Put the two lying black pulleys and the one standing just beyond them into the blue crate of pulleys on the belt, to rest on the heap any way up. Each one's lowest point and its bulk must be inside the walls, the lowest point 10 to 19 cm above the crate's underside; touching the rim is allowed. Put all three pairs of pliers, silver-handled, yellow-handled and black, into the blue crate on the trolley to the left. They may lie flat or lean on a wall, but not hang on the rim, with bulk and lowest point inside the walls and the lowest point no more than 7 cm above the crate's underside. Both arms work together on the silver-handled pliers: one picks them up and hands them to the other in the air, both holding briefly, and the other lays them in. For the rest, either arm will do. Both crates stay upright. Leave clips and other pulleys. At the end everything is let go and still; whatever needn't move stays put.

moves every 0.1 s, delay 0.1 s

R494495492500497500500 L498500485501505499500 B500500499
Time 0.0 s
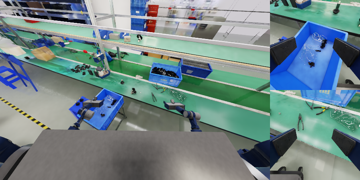C551 R596688363500568573600499501086e601636232 L403685366498567574600504499086e395635234 E500550

R491491484499494500500 L496501469502509499500
R488489479499492499495 L492502452503514499494
R487487478499491499495 L492503441503518498494
R485486474499490499494 L491503436503519498495
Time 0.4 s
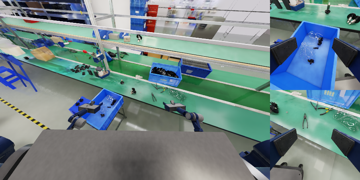C551 R590682355492568573599500512082e606634227 L401685348517563576598500479081e377626220 E500550

R483484472499489499500 L490505434503519498500
R482484470499488500495 L491504434503519498495
R483484471499488500500 L491504434503519498500
R483485471499489499494 L492503434503520498495
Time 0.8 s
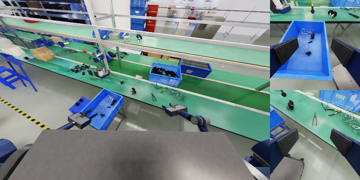C551 R581675342478569569595500530076e615631219 L398685321541556572588497452075e351603208 E500550

R482485472499489499495 L493503434503520498500
R484486474499489499495 L492503436503519498495
R485486475499490499500 L493502435504519497500
R487488478499492499500 L493502441504518497495
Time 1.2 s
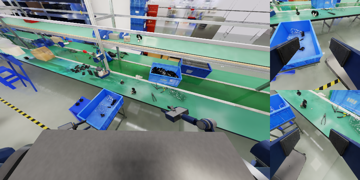C551 R572668330467570564589500545069e623627215 L394685294562550561571498429069e338586210 E500550

R489489481500492499500 L494501447503516498500
R491491483500493499495 L495500458503513499500
R492492484499494499495 L496501466502510499500
R497496492499497499500 L498501483501505499500
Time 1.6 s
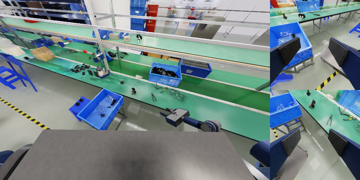C551 R566663322461570560584500555066e628624213 L392685275574545549555499417066e336582213 E500550

L500500496
R502501501
R502501501
R503501502
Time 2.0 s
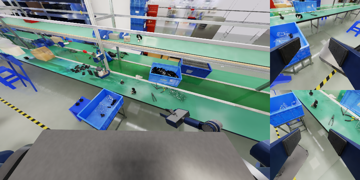C551 R566663321460570559583500555065e629624213 L392685273575545548554498416065e336582213 E500550

R502501501
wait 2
B505498498
B509496497
B514494496
B517493495
B518492495
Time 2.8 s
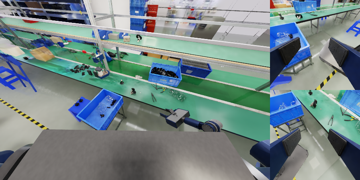C550 R569661322461571559583500555065e632622214 L394684275576545548554499416065e338580215 E500550

B518492494
B518492494
B518492495
B518492495
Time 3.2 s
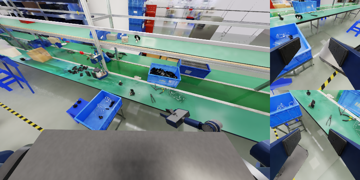C551 R567659318461571559584500555065e630620210 L392681272576545547554499416065e336578212 E500550

B518492495
B518492494
B518493494
B518493495
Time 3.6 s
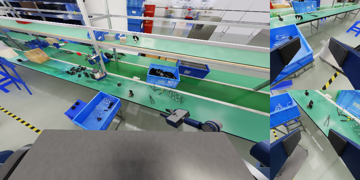C550 R563659324461571559583500555065e626619216 L389681276575545548554499416065e333578215 E500550

B518493495
B517492494
B517492494
B517492494
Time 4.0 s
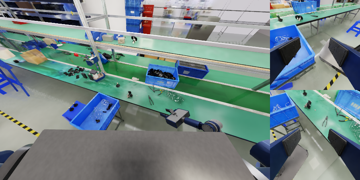C550 R568664321460571559583500556065e632624214 L394686272575545548555499416065e338583212 E500550

B518492495
B518492495
B518492495
B518492495
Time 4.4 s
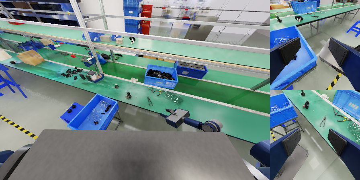C550 R566664318461571559584500555065e628624210 L391686272576545547554499416065e334583212 E500550

B518492494
B518492494
B518493494
B518493494
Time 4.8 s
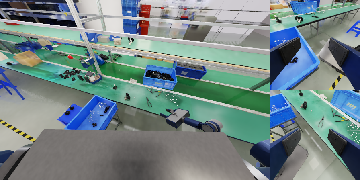C550 R565662322461571559584500555065e628623214 L390684276576545547554499416065e334581215 E500550

B518493495
B518492495
B518492495
B518492495
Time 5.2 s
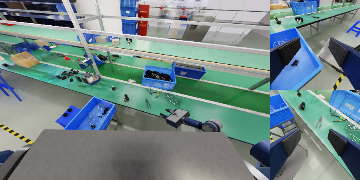C550 R567664324461571559584500555065e629624216 L392686277576545547554499416065e335583217 E500550

B518492494
B518492494
B518492495
B518492495
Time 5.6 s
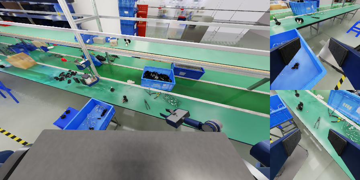C550 R567657321461571559583500555065e631618213 L393679273575545548554499416065e337576212 E500550

B518492494
B518493494
B518493495
B518493494
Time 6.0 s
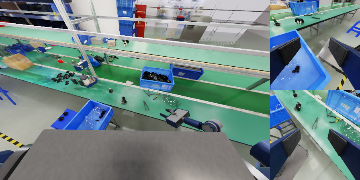C550 R569664322461571559584500555065e631624213 L394686275576545547553499415065e338583215 E500550

B518492495
B518492495
B518492494
B518492494
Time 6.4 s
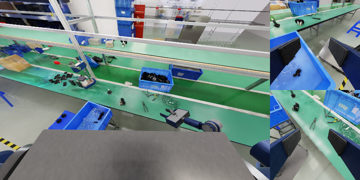C550 R567661322461571560584500554065e629622213 L392683277576545547553499415065e335580217 E500550

B518492495
B518492495
B518492495
B518493495
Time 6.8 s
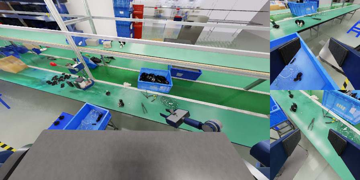C551 R567662322461571559584500555065e629623214 L392684275576545547554499416065e335581215 E500550

B518493494
B518493494
B518492494
B518492494
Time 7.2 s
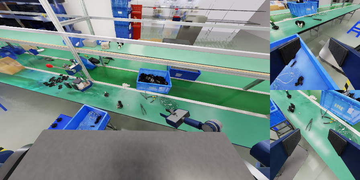C550 R569660325461571559583500555065e632621217 L395682278576545548554499416065e338579218 E500550

B518492495
B518492495
B518492495
B518492495
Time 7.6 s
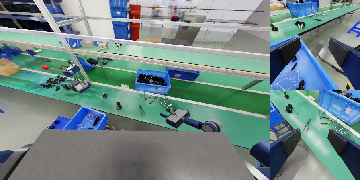C550 R566663319462571560584500554065e628624210 L391685274576545547553499415065e334582215 E500550

B518493494
B518493494
B518493494
B517492495
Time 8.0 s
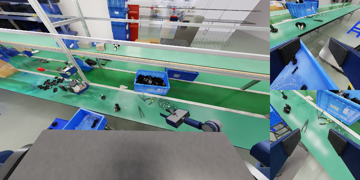C550 R564664322461571559583500555065e628625214 L390686274575545548554499416065e334583214 E500550

B518492495
B518492495
B518492495
B518493494
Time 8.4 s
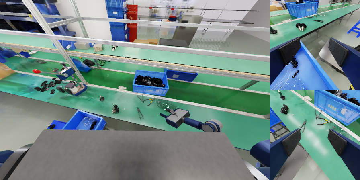C550 R568664321461571559584500554065e629625212 L393686276576545547553499415065e336583216 E500550

B518493494
B518493494
B518492494
B518492495
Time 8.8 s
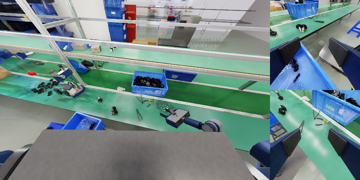C550 R566662323461571559584500554065e628623215 L391684278576545547553499415065e335581218 E500550

B518492495
B518492495
B518492495
B518493495
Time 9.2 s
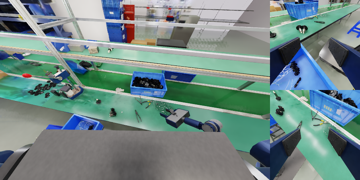C550 R562662322461571559584500555065e625622213 L387684275576545547554499416065e331580215 E500550

B518493494
B518493494
B518492494
B518492495
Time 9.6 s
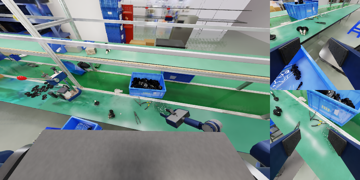C550 R567660322462571560584500554065e628621213 L391682277576545546553499415065e334579218 E500550

B518492495
B518492495
B518493495
B518493494
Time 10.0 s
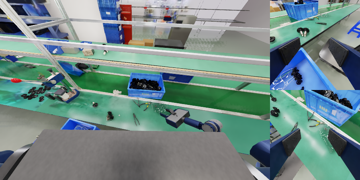C550 R567663324461571559583500555065e630623216 L393685277575545548554499416065e337581216 E500550

B518493494
B518492494
B518492494
B518492495
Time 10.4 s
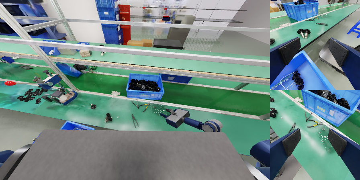C550 R563666322461571559584500555065e625626213 L388688276576545547553499415065e332585216 E500550

B518492495
B518493495
B518493495
B518493494
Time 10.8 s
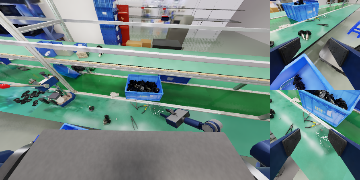C550 R568657323461571559584500555065e630617215 L393679277576545547553499415065e336576217 E500550

B518492494
B518492494
B518492494
B518493495
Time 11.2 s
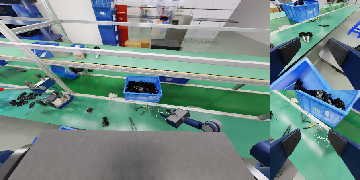C551 R564665320460571559583500556065e628625212 L390687272575545548555499416065e334583211 E500550

B518493495
B518493495
B518492495
B518492494
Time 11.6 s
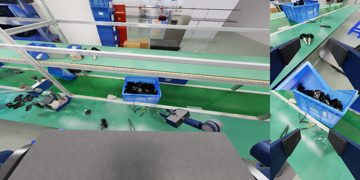C550 R568663322461571559583500555065e631623214 L393685275575545548554499416065e337582215 E500550

B518492494
B518493494
B518493495
B518493495
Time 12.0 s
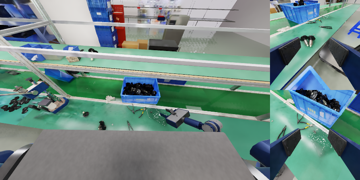C550 R572660324461571559583500555065e635621216 L398682277576545547554499416065e341579217 E500550

B518492495
B518492495
B518492494
B518493494
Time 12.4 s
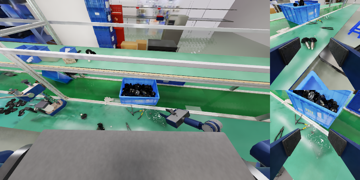C551 R564666324461571559584500555065e626627216 L389688278576545547554499416065e333585218 E500550

B518493494
B518493494
B513494496
B509496498
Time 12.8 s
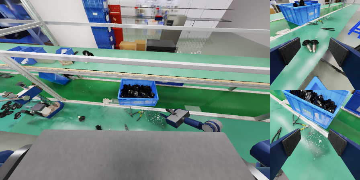C551 R564667319461571559583500555065e627627211 L390689272576545548554499416065e333586211 E500550

B505498499
hold
hold
hold
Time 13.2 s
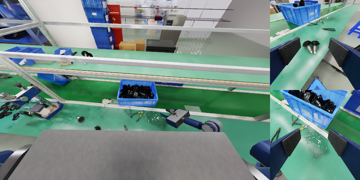C551 R564667318461571559583500555065e627628210 L389689271575545548554499416065e333586211 E500550

hold
R500507500e502506500 L499507500e500507501
R500514500e501513500 L500514500e500514501
R500517500e500515499 L500518499e501518500
R500516500e501518500 L499516502e499517500
R500518500e500520500 L500518500e499518500
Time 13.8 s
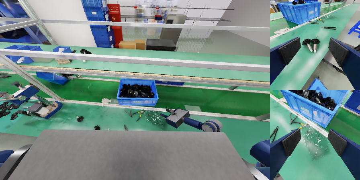C551 R564666321461571559583500555065e628625213 L389687273575545548554499416065e333584213 E500550

R500517500e500518499 L500518500e500517500
R500517500e500517499 L500518500e500518500
R500517500e500517500 L500517500e500517500
R500518500e501518500 L500517500e500517500
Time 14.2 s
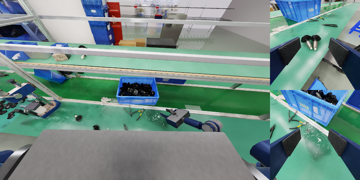C550 R568665320462571559584500555065e631625212 L393686274576545547553499416065e336583214 E500550

R499518500e500518500 L500518500e500517500
R500517500e500518500 L500518500e500518500
R500517500e500518500 L500517500e500517500
R499512500e500512499 L500512500e500511500
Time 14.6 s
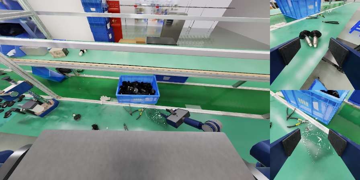C550 R568665321462571559584500554065e630624213 L392686275576545547553499415065e335582215 E500550

R500505501e500505500 L500506500e500506500
R500502500e501503500 L500502500e500502499
R500503500e501504499 L500502500e500502499
R500503500e501505500 L500503500e499503500
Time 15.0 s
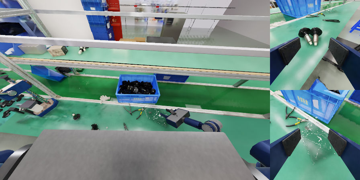C550 R568665322461571559584500555065e631624214 L393686275575545547553499415065e337583215 E500550

R500502500e501506500 L500503500e499503500
R500503500e501504500 L501504499e500503500
R500503500e501503500 L500502500e500502500
R500503500e501504500 L500502500e499502500
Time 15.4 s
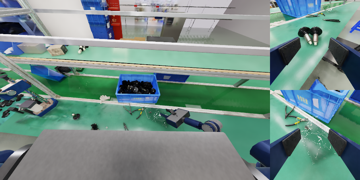C550 R566664320462571560584500554065e627624211 L390686275576545547553499415065e333583216 E500550

R499502500e501505500 L500503500e499503499
R500502500e501506501 L500503500e499503499
R500503500e500505499 L500504500e499503500
R500503500e500504500 L500503500e499502500
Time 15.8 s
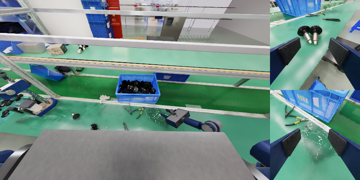C550 R566664320462571559584500554065e627624211 L390686275576545547552499415065e333583216 E500550

R500503500e501505500 L500502500e499502499
R500503500e501506501 L500502500e499502499
R499503500e501504500 L500504500e500503500
R500502500e501503500 L500503500e500503500
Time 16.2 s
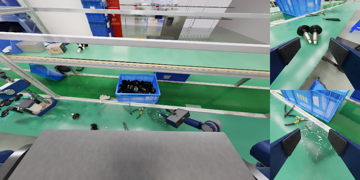C551 R565664321462571559584500554065e627624212 L390686275576545547553499415065e333583215 E500550

R500502500e501504500 L500502500e499503500
R500503500e501505500 L500502500e499502499
Re501505501 Le499502499
Re501503500 L500502500e500502500
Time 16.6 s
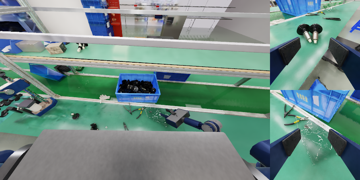C551 R565665321462571559584500554065e627624212 L390686275576545547553499415065e333583215 E500550

Re500501499 Le500501500
Re500501499 Le500500500
Re500501499 Le500500500
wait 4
L507512504500500500483
L514524509500500500483
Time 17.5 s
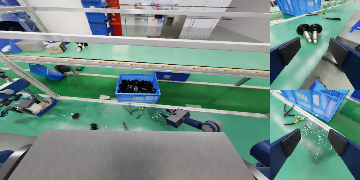C551 R565664321462571559584500554065e627624212 L391687276576545547553499415055e334585216 E500550

L516522512501500500483
L515517513501500500487
L515510513501500500495
L515504511
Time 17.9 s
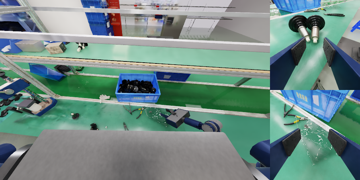C551 R565664321462571559584500554065e627624212 L397695280576545547553500415038e336592218 E500550

L515502511
L516500511
L515500510
L514500510
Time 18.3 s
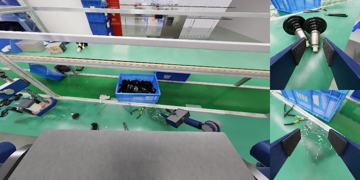C551 R565664321462571559584500554065e627624212 L402695283576544547553500415038e337595218 E500550

L500500500 B500500500
L500500500500500500500
L508506502
L504501502
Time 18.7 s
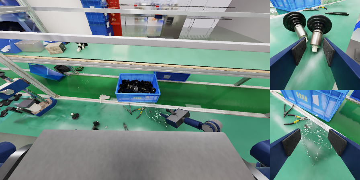C551 R565664321462571559584500554065e627624212 L406696284576545547552500415038e337595219 E500550

hold
hold
L500500500500500500462
L500500500500500500462
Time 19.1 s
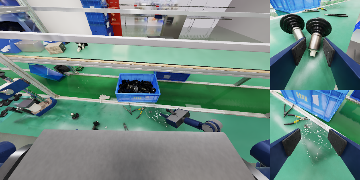C551 R565664321462571559584500554065e627624212 L406696284576545547552500415026e338595219 E500550

L500501500500500500475
L500500500500500500475
L500500500500500500475
L500483501
L500466502
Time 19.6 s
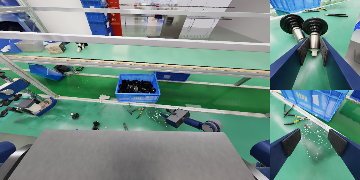C551 R565664321462571559584500554065e627624212 L405694285575546547553500415026e336592218 E500550

L501459499
L501457498
L501477497
L500497496
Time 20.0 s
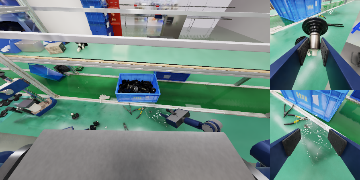C551 R565664321462571559584500554065e627624212 L405677286576545547553501415026e332581216 E500550

hold
hold
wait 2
L512493508500499499490
L525487517499498500490
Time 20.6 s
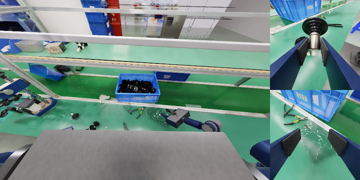C551 R565664321462571559584500554065e627624212 L406678286575546547553500415026e332580216 E500550

L536480526499498501490
L543475533499497502490
L546473535499497502490
L546474535499497501490
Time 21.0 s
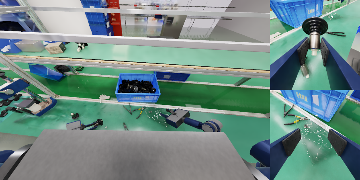C551 R565664321462571559584500554065e627624212 L425668299572549549556499417026e334586218 E500550

L545474534498497501490
L546472536499497502490
L546472539500497502490
L546473538499497501490
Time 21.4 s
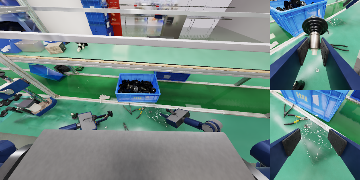C551 R565664321462571559584500554065e627624212 L445657313568553550560498420026e342602226 E500550

L544474543500497501490
L543476547500497501490
L540479552499496502490e546534566
L537483554498495503490e549524567
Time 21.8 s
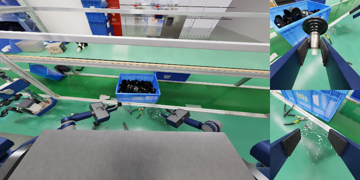C551 R565664321462571559584500554065e627624212 L462649328565555552563498423026e357619243 E500550

L533487557499495503490
L530491558498494503490
L527493559498494503490
L526493561498495503490
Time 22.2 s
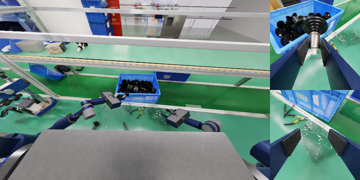C551 R565664321462571559584500554065e627624212 L477646356556561555571499429026e381624271 E500550

L524496558497495503490e547489542
L523496556498495502490e547487536
L520499546498495501490
L517503537499496502490
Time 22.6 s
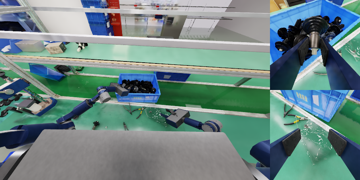C551 R565664321462571559584500554065e627624212 L487647378549566557576499435026e398620286 E500550

L510510522
L504516509
L501515502
L500512500
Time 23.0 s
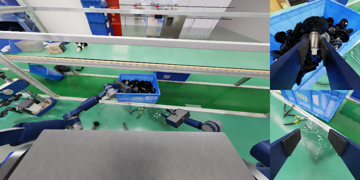C551 R565664321462571559584500554065e627624212 L490650385548566558577500436026e404618290 E500550

L500507500499500500519
L499502500499500500519
L499500500500500500510
L498501500
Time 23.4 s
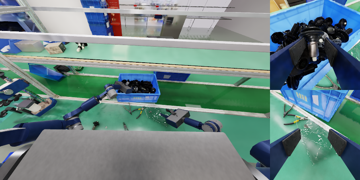C551 R566664321462571559584500554065e627624212 L492651384550565557576499435043e405618290 E500550

hold
L499502500
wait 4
L495485491
L490468483
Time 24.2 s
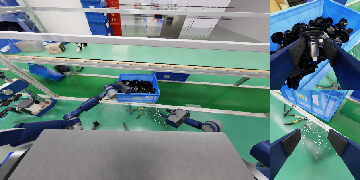C551 R565664321462571559584500554065e627624212 L491650384549565558576499435043e405618290 E500550

L499476475492493501500
L511489470485487501500
L518498467482485502500
L521502467481484502500
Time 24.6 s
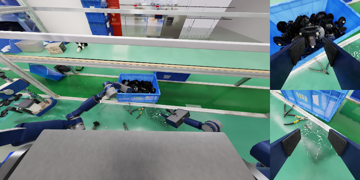C551 R565664321462571559584500554065e627624212 L489645373539576552585492449043e411617290 E500550

L519505467481484502505
L517505468481484502505e548489496
L511510463481484502505e541493491
L507514457482484501500
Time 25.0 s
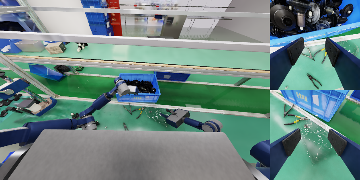C551 R565664321462571559584500554065e627624212 L497648356523592533596484479050e431614289 E500550

L497521452483485502500
L489525447483487502500
L483529446483486501506
L480529449483486501506
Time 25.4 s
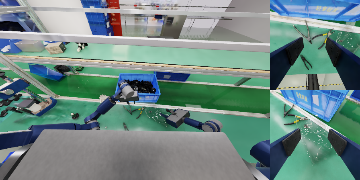C551 R565664321462571559584500554065e627624212 L492657337514598514599485503053e437616282 E500550

L479530449483486502500
L479529450483486502500
L481527453484487501505
L482526456485488501505
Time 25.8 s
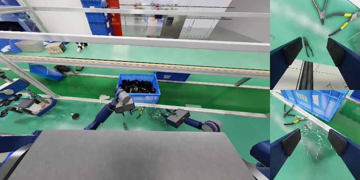C551 R565664321462571559584500554065e627624212 L482671313511599489595493531060e437624269 E500550

L486520465488490501500
L488516472491492501500
L494509485495496500500e503503488
L499502497e504500495
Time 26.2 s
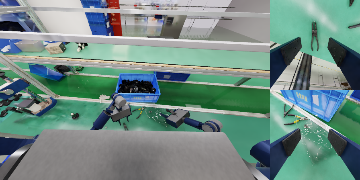C551 R565664321462571559584500554065e627624212 L475679301511597476590501543061e436627262 E500550

hold
hold
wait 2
L503515498501500500491
L505530495501500500491
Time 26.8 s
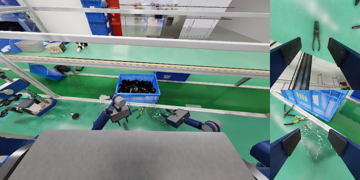C551 R565664321462571559584500554065e627624212 L477680301511597477590500543056e436628260 E500550

L505531494500500500488
L504528495500499500490
L503523497501499500494
L501519498
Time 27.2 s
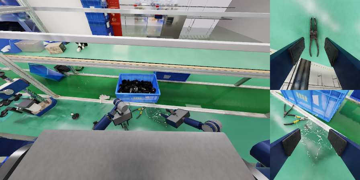C551 R565664321462571559584500554065e627624212 L479691299512597477590499543044e434629257 E500550

L501517498
L501516498
L500509499500500500460
L500502500500500500460
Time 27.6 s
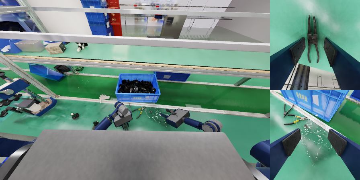C551 R565664321462571559584500554065e627624212 L479698298511597477590500544023e433630255 E500550

L500500501500500499477
L500500500500500499477
L500500500500500500477
L500487500
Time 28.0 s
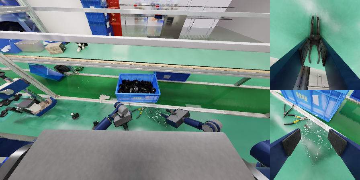C551 R565664321462571559584500554065e627624212 L479698298512597477590499543023e433630255 E500550

L500475500
L500470499
L500467500
L500481501
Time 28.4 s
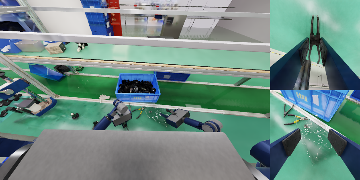C551 R565664321462571559584500554065e627624212 L478687298511597477590500543023e434630256 E500550

L500496500
hold
hold
L485499495
L471498489500501500490
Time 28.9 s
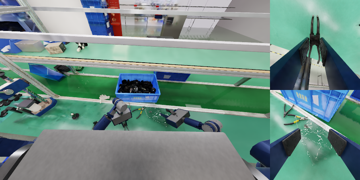C551 R565664321462571559584500554065e627624212 L477684298513597478590498544023e433630255 E500550

L455498482499502501490
L445497478499503500490
L441497477
L441497477500502501490
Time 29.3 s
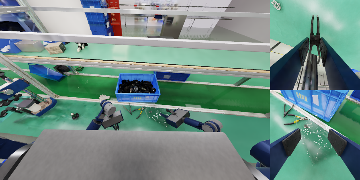C551 R565664321462571559584500554065e627624212 L455683290512597477591499541023e421635247 E500550

L441497477500502501490
L442497477500502500490
L441497476500502500490
L441497475500502500490
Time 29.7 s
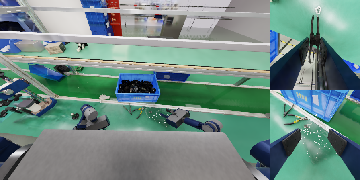C551 R565664321462571559584500554065e627624212 L429681280511597477593499537023e405636236 E500550

L443497473500503500490
L442498471
L443499470499503501490e472489465
L445499467499504501490e475486463
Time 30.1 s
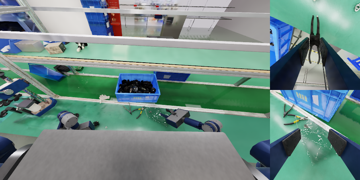C551 R565664321462571559584500554065e627624212 L407680270509597476594499534023e391634225 E500550

L446500467500505501490
L447501465500507500490
L449501463500507500490
L450501461499507501490
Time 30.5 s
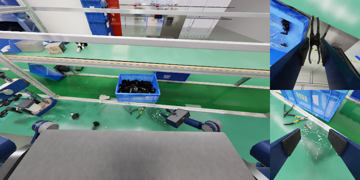C551 R565664321462571559584500554065e627624212 L381680254507597476597499524023e379624205 E500550

L452502460499507500490
L452503458499506500490e497472462
L452503459500506500490e501473467
L453502459500506500490
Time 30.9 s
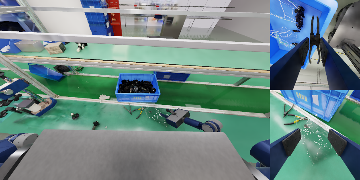C551 R565664321462571559584500554065e627624212 L360682238504597475599499513023e375612190 E500550

L454502459499507501490
L452503458499507501490
L453504460500506500490
L452503460500506500490
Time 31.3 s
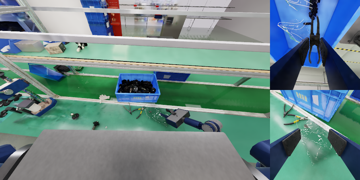C551 R565664321462571559584500554065e627624212 L339683220501597474600500503023e374601180 E500550

L455512462500508500490
L457521464500509500490
L467536473500505500490
L476549481
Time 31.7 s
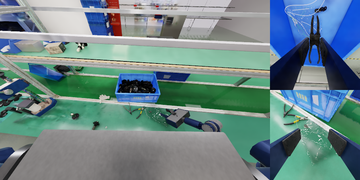C551 R565664321462571559584500554065e627624212 L320693205498596474600500492023e371598179 E500550

L488555490
L495556499
L499549500
L500541502
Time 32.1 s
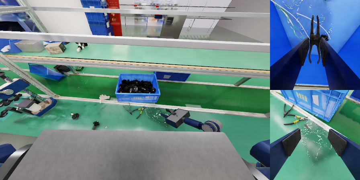C551 R565664321462571559584500554065e627624212 L317716202498597474600500492023e369605186 E500550

L500530503
L499521502
L499511503500500500520
L499502502500500500520
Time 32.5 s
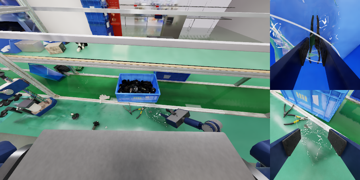C551 R565664321462571559584500554065e627624212 L317726202498597474600500493032e369610192 E500550

L499500501500501501510
hold
hold
hold
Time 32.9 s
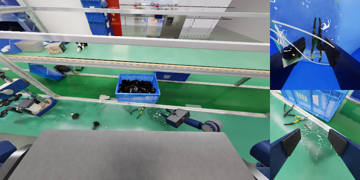C551 R565664321462571559584500554065e627624212 L316726203497596474600501491042e368609191 E500550

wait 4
L500481500
L500462500
L500448497
L501439498
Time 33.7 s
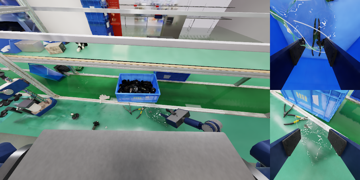C551 R565664321462571559584500554065e627624212 L316715204497597475600501490042e369605187 E500550

L505438506
L508440514
L516453530501500499500
L523465543503501499500
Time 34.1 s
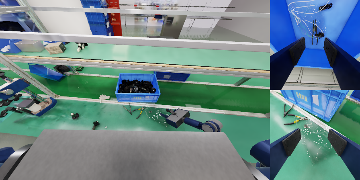C551 R565664321462571559584500554065e627624212 L321687210498597475600500492042e369597180 E500550

L526480551503501499505
L528491556502501499505
L529494558503502499500
L529495558503502499500
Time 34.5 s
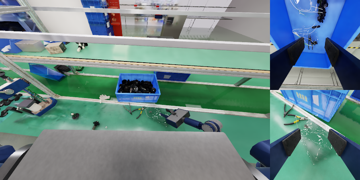C551 R565664321462571559584500554065e627624212 L333681234499598479600499490047e364600187 E500550

L528496558503501500500
L528495558503501500500
L528495559503502499506
L528495559503502499506
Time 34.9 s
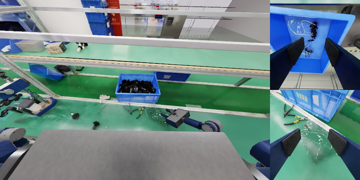C551 R565664321462571559584500554065e627624212 L347679259500599483599498489051e357607202 E500550

L531495556
L535496555503501500500
L541497549504502500505
L547497544503502499505
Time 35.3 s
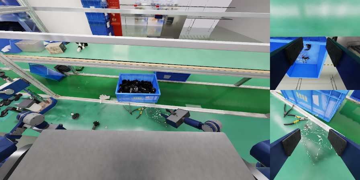C551 R565664321462571559584500554065e627624212 L363678281501599487599498487056e353613219 E500550

L541499532512504497500
L534500520521507495500
L532501510523508494500
L530502505524508493500
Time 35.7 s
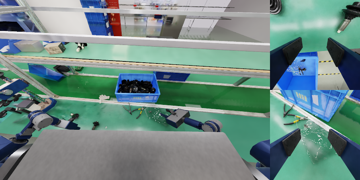C551 R565664321462571559584500554065e627624212 L380677292507599512597495477057e359615214 E500550

L530503500524508493505
L532504497524507493505
L530503495523506494500
L529503492521506494500
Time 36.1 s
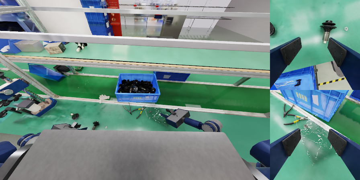C551 R565664321462571559584500554065e627624212 L393677293521586546593497463061e373609187 E500550

L525502494518505495500
L521503493513504496500
L511502497507502498500
L502501498
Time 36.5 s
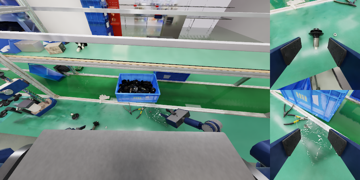C551 R565664321462571559584500554065e627624212 L402678290530574560590499457061e380600175 E500550

hold
hold
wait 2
L503512507499499500493
L506525513499499500493
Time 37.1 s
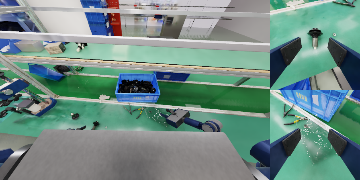C551 R565664321462571559584500554065e627624212 L402679290529574561590500457059e381600175 E500550

L506526514500499500489
L505524513500499500491
L504519510
L503515508
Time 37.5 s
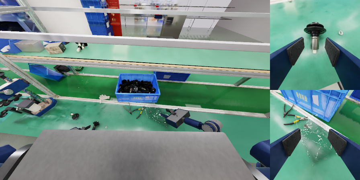C551 R565664321462571559584500554065e627624212 L404691296528575560591499459048e385609180 E500550

L503514507
L502514506
L501507503501500500460
L501501501501500500460
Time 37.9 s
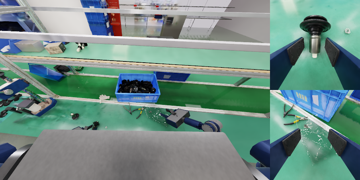C551 R565664321462571559584500554065e627624212 L405696298528575560591499458036e386612183 E500550

L500500500500500500475
L500501500500500500475
L500501500500500500475
L500487500
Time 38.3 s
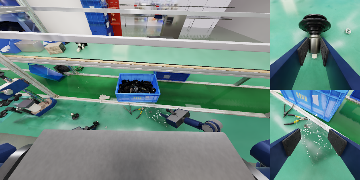C551 R565664321462571559584500554065e627624212 L405696298528574561591499459026e386612183 E500550

L500475500
L500470500
L500468499
L500482500e495495497
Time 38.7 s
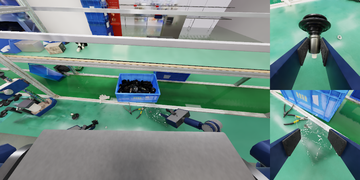C551 R565664321462571559584500554065e627624212 L406684298529574560591499458026e386610181 E500550

L500497500e494498500
hold
hold
hold
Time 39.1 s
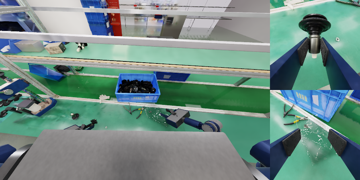C551 R565664321462571559584500554065e627624212 L406683298528574561591499458026e386611183 E500550

L502492514
L505483529
L507474544
L509470553500501500490
L510467558e485535566
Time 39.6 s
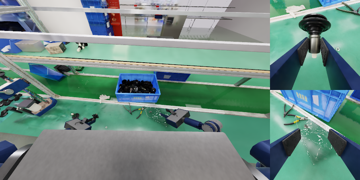C551 R565664321462571559584500554065e627624212 L409674314529575559591498458026e385621197 E500550

L509467556501502500490e483527570
L508468556
L509467557
L515467558501502501490
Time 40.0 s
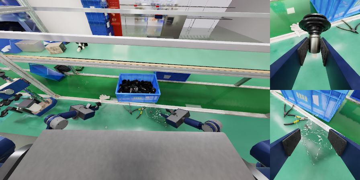C551 R565664321462571559584500554065e627624212 L413662335530575559590498457026e382631223 E500550

L519469557
L527473555
L534478552501502500490
L541483548
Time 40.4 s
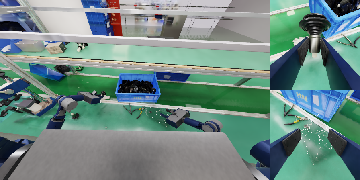C551 R565664321462571559584500554065e627624212 L425650360531575558589499454026e386631256 E500550

L546489543
L551492538501502500490
L553497535
L554498532
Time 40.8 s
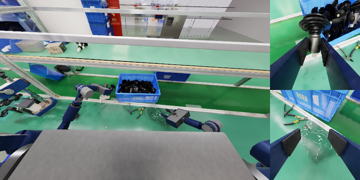C551 R565664321462571559584500554065e627624212 L444648375531575558588500453026e397627273 E500550

L551498530501501500490
L542501525
L535503521500501500490
L521511512
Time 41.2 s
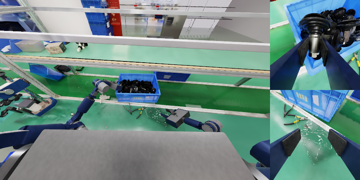C551 R565664321462571559584500554065e627624212 L465649388532575558588500452026e411622283 E500550

L507517504
L502515501
L500513500
L500506500500501500519
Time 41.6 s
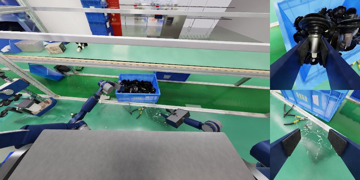C551 R565664321462571559584500554065e627624212 L468654389533575558587499451026e413622284 E500550

L500501500500501500519
L500500500500500500510
hold
hold
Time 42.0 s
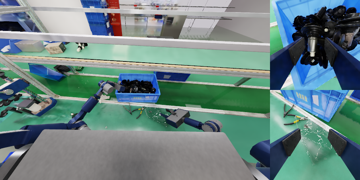C551 R565664321462571559584500554065e627624212 L469655389533575558587499451044e413622283 E500550

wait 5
L497484492
L494468484
L504476467500502500500
L517489452500503500500
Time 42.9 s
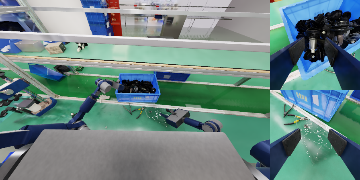C551 R565664321462571559584500554065e627624212 L468644382534574559586500450044e413624280 E500550

L525502448499504500507
L528511449499505500507
L529519456500511501505
L529525464499516501500
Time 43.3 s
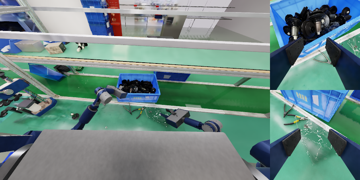C551 R565664321462571559584500554065e627624212 L478647362538574555582500443051e414629271 E500550

L529529472499520501500
L529534476499524502500
L528536481498525502507
L529538484498525502507
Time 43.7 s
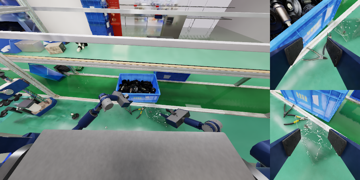C551 R565664321462571559584500554065e627624212 L491661349552576539560500420055e410630269 E500550

L526534487499523501500
L524531488498521501500
L519525491499517501500
L516521492499514500500
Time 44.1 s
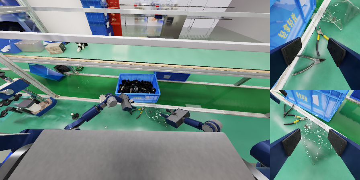C551 R565664321462571559584500554065e627624212 L501678343559579516527500404059e408627277 E500550

L509511496500507500500
L503501500
hold
hold
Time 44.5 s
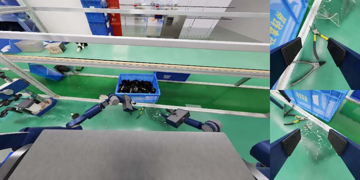C551 R565664321462571559584500554065e627624212 L504680342561579512520500402059e409625280 E500550

hold
L507511502499500500485
L514523505499499500485
L515524505500499500480
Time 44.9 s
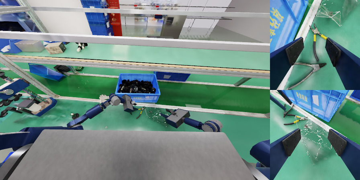C551 R565664321462571559584500554065e627624212 L507685343560579512521499402046e412624280 E500550

L514522504500499501484
L510518503500500501492
L507514502500500500495
L505514501
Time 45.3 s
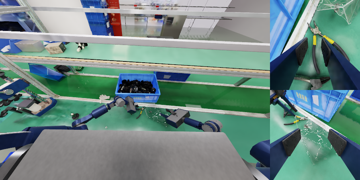C551 R565664321462571559584500554065e627624212 L511693344559580512521499402028e418623281 E500550

L504515500
L502508501500500500472
L500502500500500500472
L500500500500500500490
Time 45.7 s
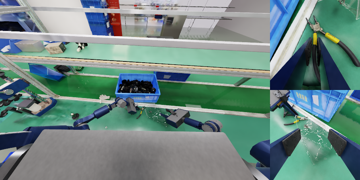C551 R565664321462571559584500554065e627624212 L512697344559580512521499402010e420623281 E500550

L500500500500500500490
L500500500500500500490
L500487500
L500474500
L500470500
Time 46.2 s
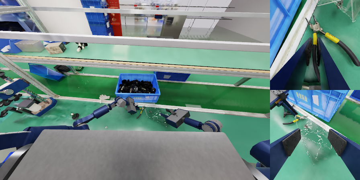C551 R565664321462571559584500554065e627624212 L512693344559579512521499402010e419623281 E500550

L499468500
L500481500
L500497500
L500501500
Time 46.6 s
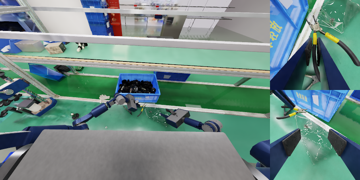C551 R565664321462571559584500554065e627624212 L513683345560579513521500402010e418623282 E500550

hold
hold
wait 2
L487499495500496500491
L475498489500492500491
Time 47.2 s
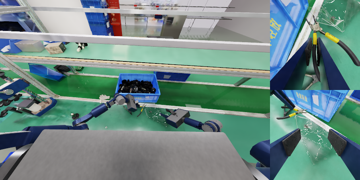C551 R565664321462571559584500554065e627624212 L512682344560579513522500403010e416624280 E500550

L461498481500488500491
L450499475500484500491
L444500473500483500491
L443500472500483500491
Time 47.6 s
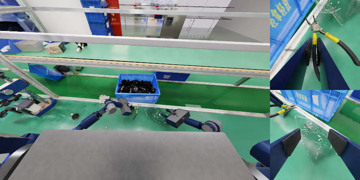C551 R565664321462571559584500554065e627624212 L492681335556579527544499410010e403633260 E500550

L443499472500482501490
L442501470499482501491
L443499471500482500490
L444499472500482500491
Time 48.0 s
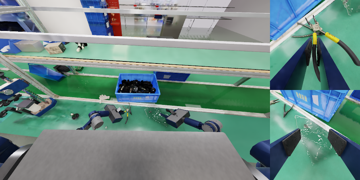C551 R565664321462571559584500554065e627624212 L467679324546579541567500426010e393635234 E500550

L444499471499482500491
L443500470499482501491
L443499471500482501490
L444499471500482500490e491474445
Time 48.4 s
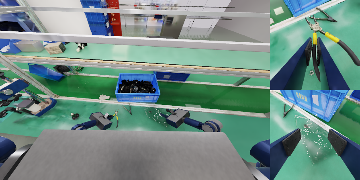C551 R565664321462571559584500554065e627624212 L442678313533578553585500448010e389629208 E500550

L444498471499482500490e492471448
L443499470499482501490
L444498471500482500491
L445498470499482500490
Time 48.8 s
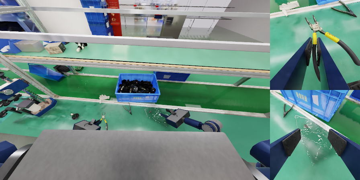C551 R565664321462571559584500554065e627624212 L417677302517578560596500473010e388616186 E500550

L446500467499482500490
L447501466500482500490
L447502464499483500490
L448501464499483500490e507463476
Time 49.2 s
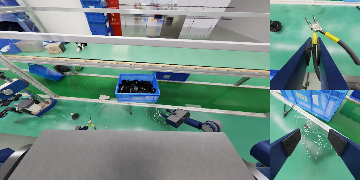C551 R565664321462571559584500554065e627624212 L393676289500578562600500500010e391599171 E500550

L450502462500487500490
L451503461500491500490
L452504459499492500490
L453505458499492500490
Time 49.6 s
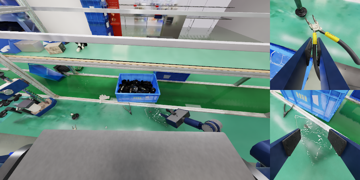C551 R565664321462571559584500554065e627624212 L371677273490578561598499518010e391583163 E500550

L454506457500491500491
L455506457500491500491
L456507455499492500491
L457508455499492500491
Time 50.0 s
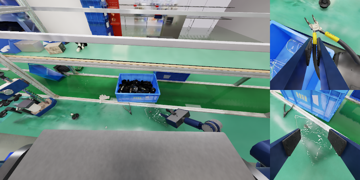C551 R565664321462571559584500554065e627624212 L353679257483579559596499529010e389573160 E500550

L458516458500490501491
L461525461500490500491
L470540471500494500491
L479552480
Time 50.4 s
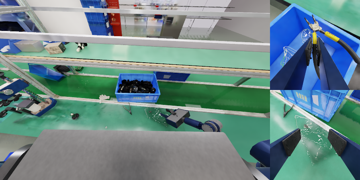C551 R565664321462571559584500554065e627624212 L333691237474579555590500543010e387576162 E500550

L489555492
L496556498
L499548503
L500540503
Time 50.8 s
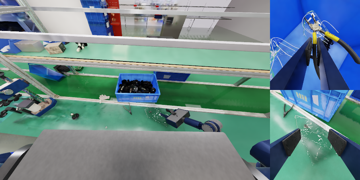C551 R565664321462571559584500554065e627624212 L331712235474579556590500543010e385591168 E500550

L500530503
L500522503
L500511501500500500520
L500502501500500500520
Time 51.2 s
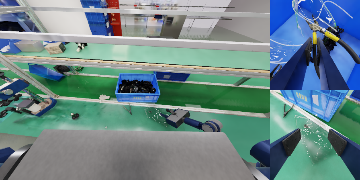C551 R565664321462571559584500554065e627624212 L331724235474579556591500542020e385601174 E500550

L500500500500500500508
hold
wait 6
R483502503499500500500 L500483500
R467503507498501499500 L500465500
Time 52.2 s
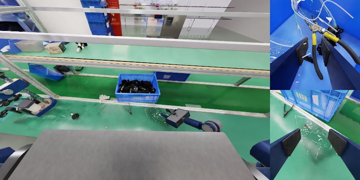C551 R564665321462571559584500554065e624625213 L331723236474578556591499542028e385599173 E500550

R453503511497502498500 L500452498
R440503514496502498500 L501442498
R437503515495501498500 L503441504
R437503515496502497500 L504443511
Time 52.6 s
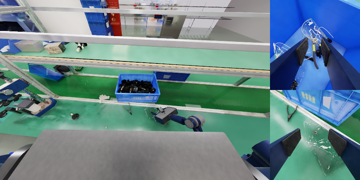C551 R540667326466577555585500553065e597634225 L332697239474578557591499542028e386582164 E500550

R435502515496502497500 L509452529501498500506
R438504514495502497500 L512463539501496501506
R437503514496502498500 L514476549502496502508
R437503514496501498500 L515486555502496502506
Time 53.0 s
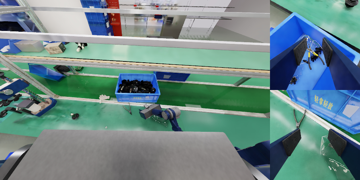C551 R513670333471582550587500550065e569632236 L336680254471577557589500546038e389578162 E500550

R442507512495501498500 L516490558502496501507
R446510511496502498500 L517490561503497501506
R459517508497501498500 L517491560503497501507
R472523505497501498500 L516491560503496501506
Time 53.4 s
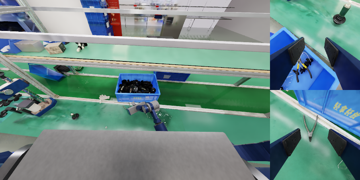C551 R492673337474585546588501548065e553626245 L343677276467575557587500550047e395595169 E500550

R487514502 L517492561503496501507
R497503500 L517491560503496501506
L515492554502496501506
L513491552503497501505
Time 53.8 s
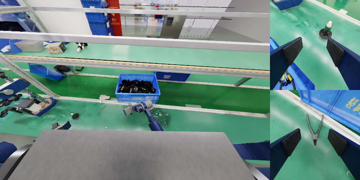C551 R487679338476587544588501548065e549623248 L351673304462572558583500556059e401619189 E500550

L511493541502498501500
L509494534502498501500
L505497517
L501499504
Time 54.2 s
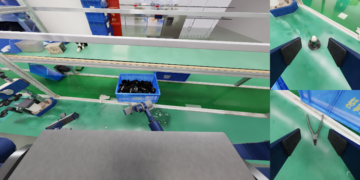C551 R487679338476587544588501547065e549623248 L356671318460570559582499557060e405628203 E500550

hold
hold
R499513502500500500488 L495513502
R498527505500500500488 L490526504
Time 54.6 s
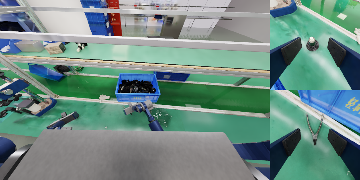C551 R486679338475586544588501547061e549623248 L356672318460570559582499557060e405629204 E500550

R498529505500500500486 L489527505499500500495
R499527504500500499489 L489525506499501500495
R499522503500500499494 L491518507
R499517503 L493513507
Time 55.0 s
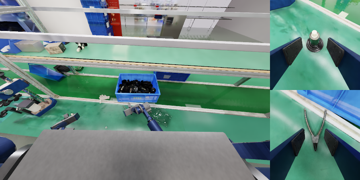C551 R485691340476586544588500547044e550623250 L351685320460571558582500557056e402630206 E500550

R499516503 L494512508
R499515502 L494511509
R500508501500500500460 L496505505500500500460
R500502500500500500460 L499501502500500500460
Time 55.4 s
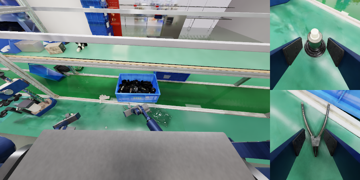C551 R485697341476586544588500547034e550622252 L349688322460571558582500557045e401631209 E500550

R500500500500500500477 L500500500500500500467
R500500500500500500476 L500500500500500500475
R500500500500500500476 L500500500500500500475
L500500500500500500475
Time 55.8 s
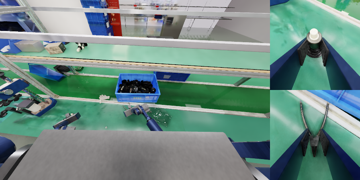C551 R485697341476586544588500547025e550622252 L349689323460571558582500557026e400631209 E500550

R500488500 L500488500
R500475500 L500475500
R500469500 L500469500
R499467500 L500466500
R499481500 L499481500
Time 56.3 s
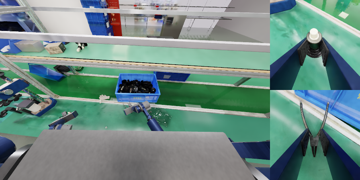C551 R486685342477586545588500547025e549622251 L348676322460571557582499558026e398630209 E500550

R500495500 L500496501
hold
hold
hold
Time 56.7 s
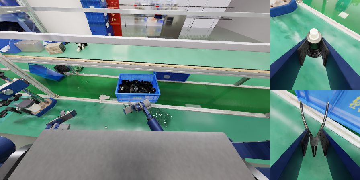C551 R486683342477587544588500547025e549622251 L348675322460571557582499558026e397631209 E500550

hold
R500498494500494500490 L514495504500503500490
R500496487500488500490 L527490508500506500490
R500496485499487501490 L541485512500508500490
R500496485499487500490 L553481515500511500490
R501496484500487500490 L558480516500512499490
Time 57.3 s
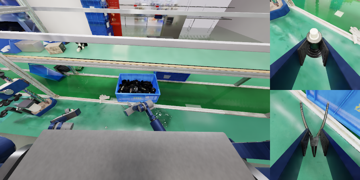C551 R485682337469587539579500561025e553625250 L362670326466571561588500548026e400631210 E500550

R501495484500486500490 L558480517500512499490
R501495485500486500490 L557479517501512500490
R500495484500486500490 L557479517501512500490
R500495484500486500490 L558479517500512500490
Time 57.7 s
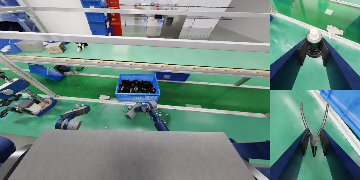C551 R485680328461587530562500579025e560628250 L391660334480571567596500529026e407634217 E500550

R501496485500487500490 L559479517500512500490
R501495485500487500490 L559479517500512499490
R501495484500486500490 L557478518500512499490
R501495485500486500490 L557478518501512500490
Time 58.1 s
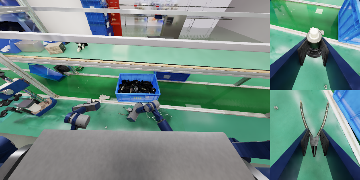C551 R485677321455587522544500590025e565629252 L416650341493572570599500511026e416636229 E500550

R501495485500486500490 L557479518501512500490
R500495484499486500490 L557481522500512500490
R500495484499487500490 L556482525500512500490
R500495485500487501490 L555485529500511500490
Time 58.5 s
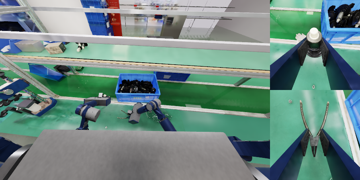C551 R485675314451587511524501597025e569629256 L441643349506571570600500492026e425634243 E500550

R501495484500486500490 L554488533501510499490
R501495484500486500490 L551491538501509499490
R501495485500486500490 L548494541500508500490
R501496485500487500490 L544497542500507500490
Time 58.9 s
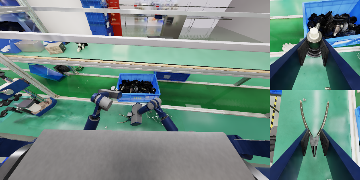C551 R485673308450586502505500600025e572629258 L462640363515571569598500479026e432630257 E500550

R500495485500487500490 L542497543501506500490
R500497492500493500490 L535501536500506500490
L529504529500505500490
L516509517
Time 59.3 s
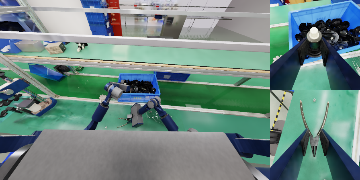C551 R485671303450586495490500600025e573628261 L480637382522569569595501469026e437623271 E500550

L506518504
L502517501
L500518498
L499517497498500499519
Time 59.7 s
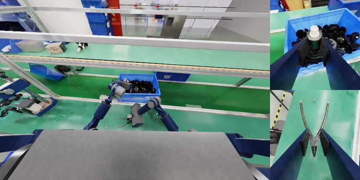C551 R485671303450586495490500600025e573628261 L483637384524566571595501467026e438621273 E500550

L499516498498500499519
L500500500500500500510
L500500500500500500500
L499518494496500501500
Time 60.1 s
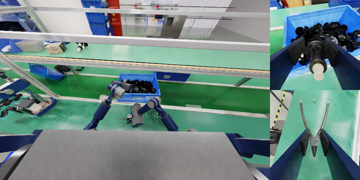C551 R485671303450586495490500600025e573628261 L483639384524567570595500468044e437622272 E500550

L501509496
hold
hold
hold
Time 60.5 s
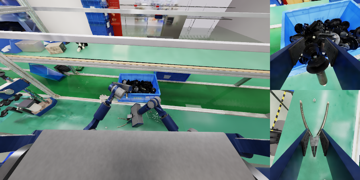C551 R485671303450586495490500600025e573628261 L481644383523570568595500468044e438622270 E500550

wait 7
L496491484499493497500
L493481468497486495500
L496493455497484495508
L498509447497484495508
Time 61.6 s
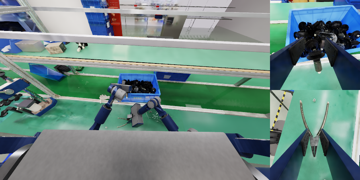C551 R485671303450586495491500600025e573628261 L480638371516569570599494484050e443623262 E500550

L499516452496486495506
L500514462497489496500
L500508480499495499500
L500504494
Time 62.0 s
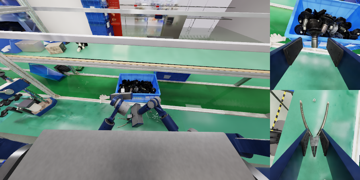C551 R485671303450586495490500600025e573628261 L479644356508572569599489500055e446626249 E500550

hold
hold
hold
L501512509499500499490
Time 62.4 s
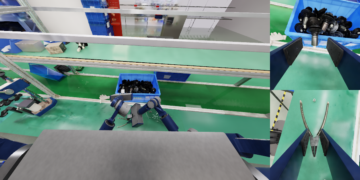C551 R485671303450586495490500600025e573628261 L479644355508572569599489501055e446626248 E500550

L501524517499500499490
L501522515500500500492
L502518511500500500495
L502517508
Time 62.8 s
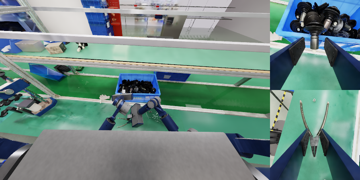C551 R485671303450586495491500600025e573628261 L480653361509572568599488500043e445626249 E500550

L501516507
L500509504500500500460
L500502501500500500460
L500500500500500500475
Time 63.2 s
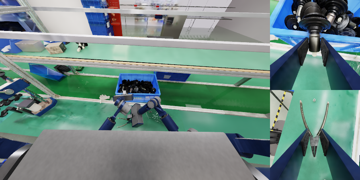C551 R485671303450586495491500600025e573628261 L480657363509573568599488501026e444626250 E500550

L500500501500500500475
L500500500500500500475
L501489501
L500480502
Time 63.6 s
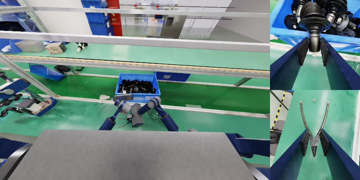C551 R485671303450586495491500600025e573628261 L480657363508573568599488501026e445626251 E500550

L499476502
L500473502
L501484501
L501496500
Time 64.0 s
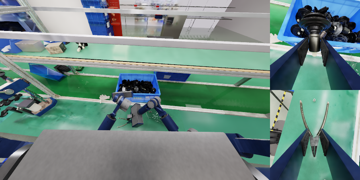C551 R485671303450586495491500600025e573628261 L480648364508573568599488501026e447624253 E500550

hold
hold
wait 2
L515500503501507502490
L530499507502515503490
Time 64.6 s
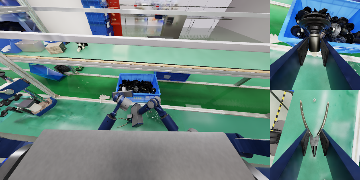C551 R485671303450586495490500600025e573628261 L482647364510573568599489497026e448623255 E500550

L538499511502518503490
L541498514502519503490
L540498517502520503490
L537500520502519503490
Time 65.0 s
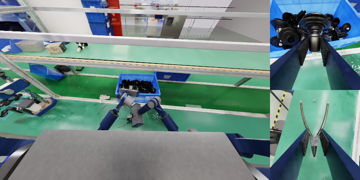C551 R485671303450586495491500600025e573628261 L501646369527572564594494467026e447620264 E500550

L534502528502516503490
L533503534502514502490
L528506532501512502490
L522508529501510501490
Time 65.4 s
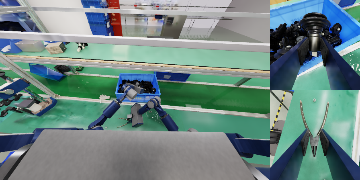C551 R485671303450586495491500600025e573628261 L514649382538571559585499447026e446614277 E500550

L512514515501505500490
L502516505
L500515501
L500513500
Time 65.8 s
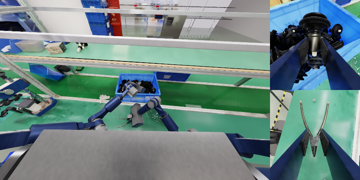C551 R485671303450586495491500600025e573628261 L517655386540571558582500443026e446610282 E500550

L500506500500500500517
L500501500500500500517
L500500500500500500509
hold
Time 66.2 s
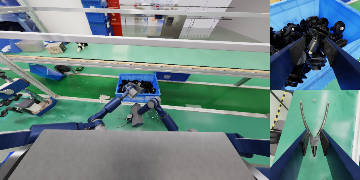C551 R485671303450586495491500600025e573628261 L517657386540570559582500443042e445611282 E500550

hold
hold
hold
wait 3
L495484493
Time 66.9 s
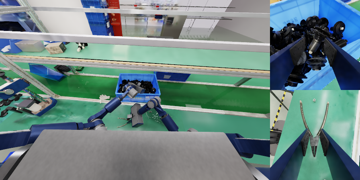C551 R485671303450586495491500600025e573628261 L517657386540570559582500443042e445612281 E500550

L491467486
L476474474498506502500
L463480467498512504500
L455492466498515505505
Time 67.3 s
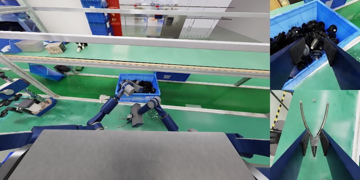C551 R485671303450586495491500600025e573628261 L507643377543572554577502436042e440616279 E500550

L451504464497517505505
L452507464496518505500
L451506465497518506500
L451505463497518506506
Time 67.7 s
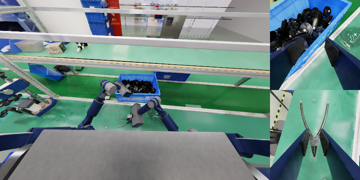C551 R485671303450586495491500600025e573628261 L487645362550578538556505417046e424623277 E500550

L453505461497518505506
L460509457497520506505
L467512451497521507500
L478515446497522507505
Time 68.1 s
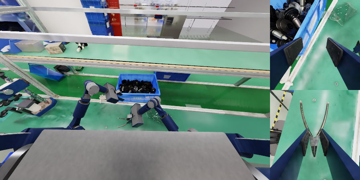C551 R485671303450586495490500600025e573628261 L470648346551583522533505406055e410626276 E500550

L489518444496523507500
L498518446496521507500
L505517451497519506500
L506515459498515505500
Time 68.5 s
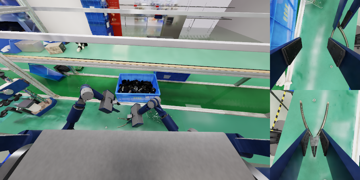C551 R485671303450586495490500600025e573628261 L467656320545589500497502400059e402629272 E500550

L506512466498512504500
L503506483499507502500
L501501496500502500505
hold
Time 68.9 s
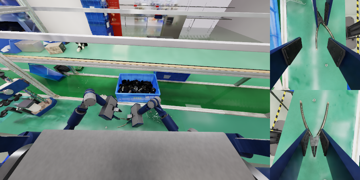C551 R485671303450586495490500600025e573628261 L468659311542591494485500401062e402630270 E500550

hold
hold
hold
L500516499500499500475
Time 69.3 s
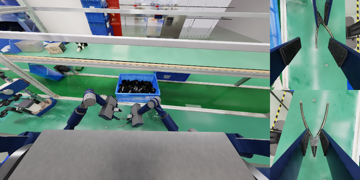C551 R485672303450586495490500600025e573628261 L468659311542591494485500401063e401630268 E500550

L501531497500497500475
L503530496499498500482
L504524497499499500489
L506520498
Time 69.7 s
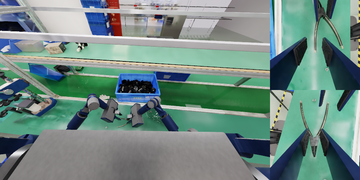C551 R485672303450586495491500600025e573628261 L469670311542590495488500401031e400632263 E500550

L507517498
L504509499500500500469
L501502500500500500469
L500500500500500500492
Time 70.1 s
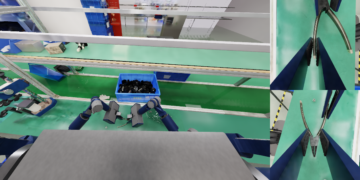C551 R485672303450586495491500600025e573628261 L470675310541591494489499401007e400633262 E500550

L501500500500500500494
L501500500500500500494
L500500500500500500494
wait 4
R500500500500500500526
R500500500500500500526
R500500500500500500515
hold
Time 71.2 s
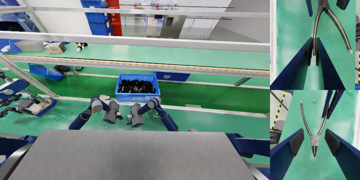C551 R485671303450586495491500600049e573628261 L470675310541591495489499401007e399633261 E500550

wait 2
R509485501 L485500496500498500494
R518471502 L470500492500496500494
R530472507501506501500 L454501487500493500494
R539477510502512503500 L444502482500492500494
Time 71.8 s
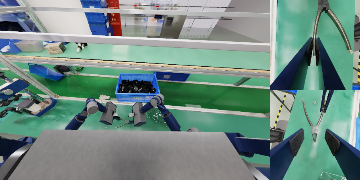C551 R490663304449586496492500600049e576629262 L462675308543590497493500400007e394633256 E500550

R543490512502518504500 L440502480500492501494
R545502513502523505500 L441501481500492501494
R546504513503524505500 L440502482499491501494
R548507513502523505500 L439502482499491500494
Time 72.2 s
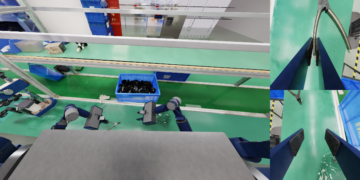C551 R512660311445582518526496596049e590633248 L433675300542591503507499400007e376630236 E500550

R547506513502523505500 L440502480500491500494
R548506513502524505500 L442502478500491500494
R547506513503524505500 L443503474499491500494
R548507512503524505500 L444502472499491500494
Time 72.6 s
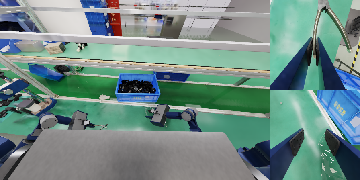C551 R532662317449576541559496580050e600635229 L408675292542590509520500402007e366621217 E500550

R543505510502521505500 L446502470499490501494
R539505510501519504500 L450504465499489500494
R531504508501516503500 L454504464499482500494
R526503507502513503500 L459504464499475500494
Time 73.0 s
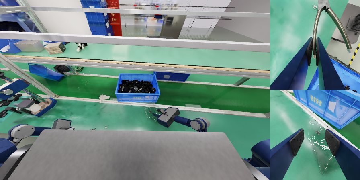C551 R549664321459572556580499560050e603633215 L385676279539591516538500408007e369613197 E500550

R514502503501506502500 L463505462500473500494e544489458
R503501500 L464506460500473500494e545489464
L466506458500474499494
L467506456500474499494
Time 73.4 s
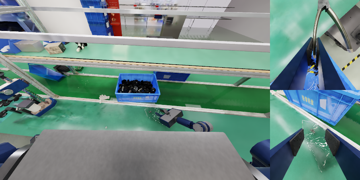C551 R553664322461570559584500555050e603632210 L369678263530590531572500431007e385607180 E500550

L468506454499473500494
L469506453499474500494
L469506454500474500494
L469506454500474500494
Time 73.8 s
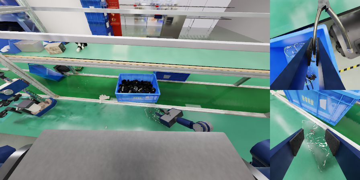C551 R553664322461570559584500555050e603632210 L354681243515591540593500465007e400602173 E500550

L470507453500474500494
L469506453500473500494
L469507454500473500494
L469507455500474500494
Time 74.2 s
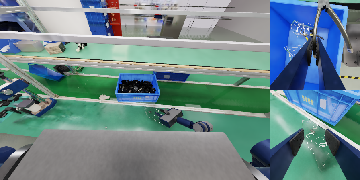C551 R553664322461570559584500555050e603632210 L341684226500591542600500499007e407600171 E500550

L473513460500474500494
L476519465500474500494
L480531471501482500494
L483542475500490500494
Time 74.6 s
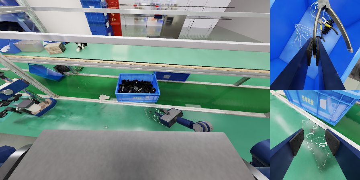C551 R553664322461570559584500555050e603632210 L329693206483591539592500540007e409604174 E500550

L490550485500495500494
L495555494
L498549498
L499540502
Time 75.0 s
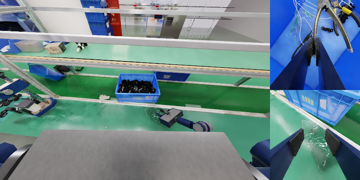C551 R553664322461570559584500555050e603632210 L326715202482591538590500543007e403611180 E500550

L500530502
L500521503
L500511501500500500521
L499502501500500500521
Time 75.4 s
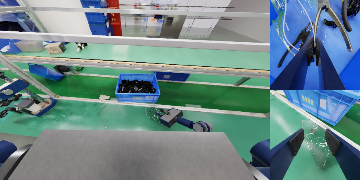C551 R553664322461570559584500555050e603632210 L326725203482591538590500543018e399615185 E500550

L499500500500500500508
hold
hold
hold
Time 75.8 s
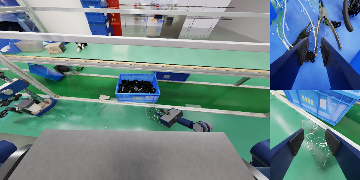C551 R553664322461570559584500555050e603632210 L326725203482591538590500543027e400614184 E500550

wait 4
L500485501
L500471503
L502459501
L502450503
L501448502
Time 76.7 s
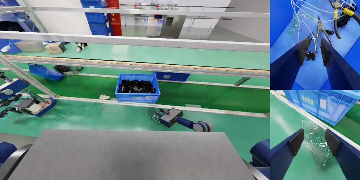C551 R553664322461570559584500555050e603632210 L325710205481590539591500543027e404610180 E500550

L501448502
L501452501
L500456501
L500464501
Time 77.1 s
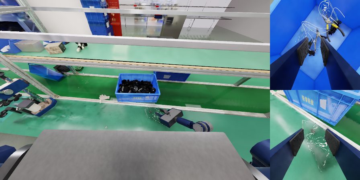C551 R553664322461570559584500555050e603632210 L325686207482590539591500542027e409601172 E500550

L501471501
L501484501
L500497499
hold
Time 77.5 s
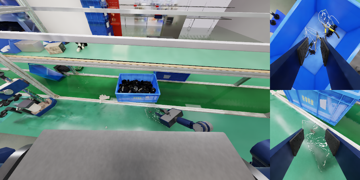C551 R553664322461570559584500555050e603632210 L325678207481590539591501542027e410598170 E500550

hold
hold
hold
hold
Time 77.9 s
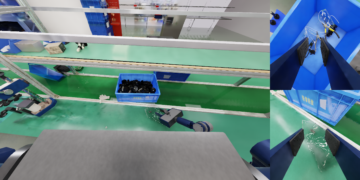C551 R553664322461570559584500555050e603632210 L325678207481590539591501542027e410598170 E500550

hold
hold
hold
hold
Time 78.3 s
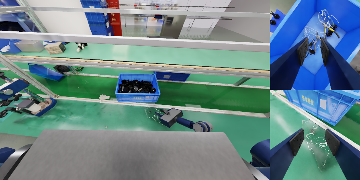C551 R553664322461570559584500555050e603632210 L325678207481590539591501542027e410598170 E500550

hold
hold
hold
hold
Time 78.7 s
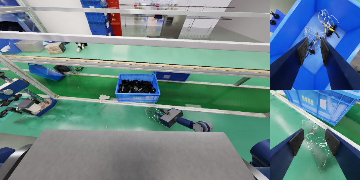C551 R553664322461570559584500555050e603632210 L325678207481590539591501542027e410598170 E500550

done
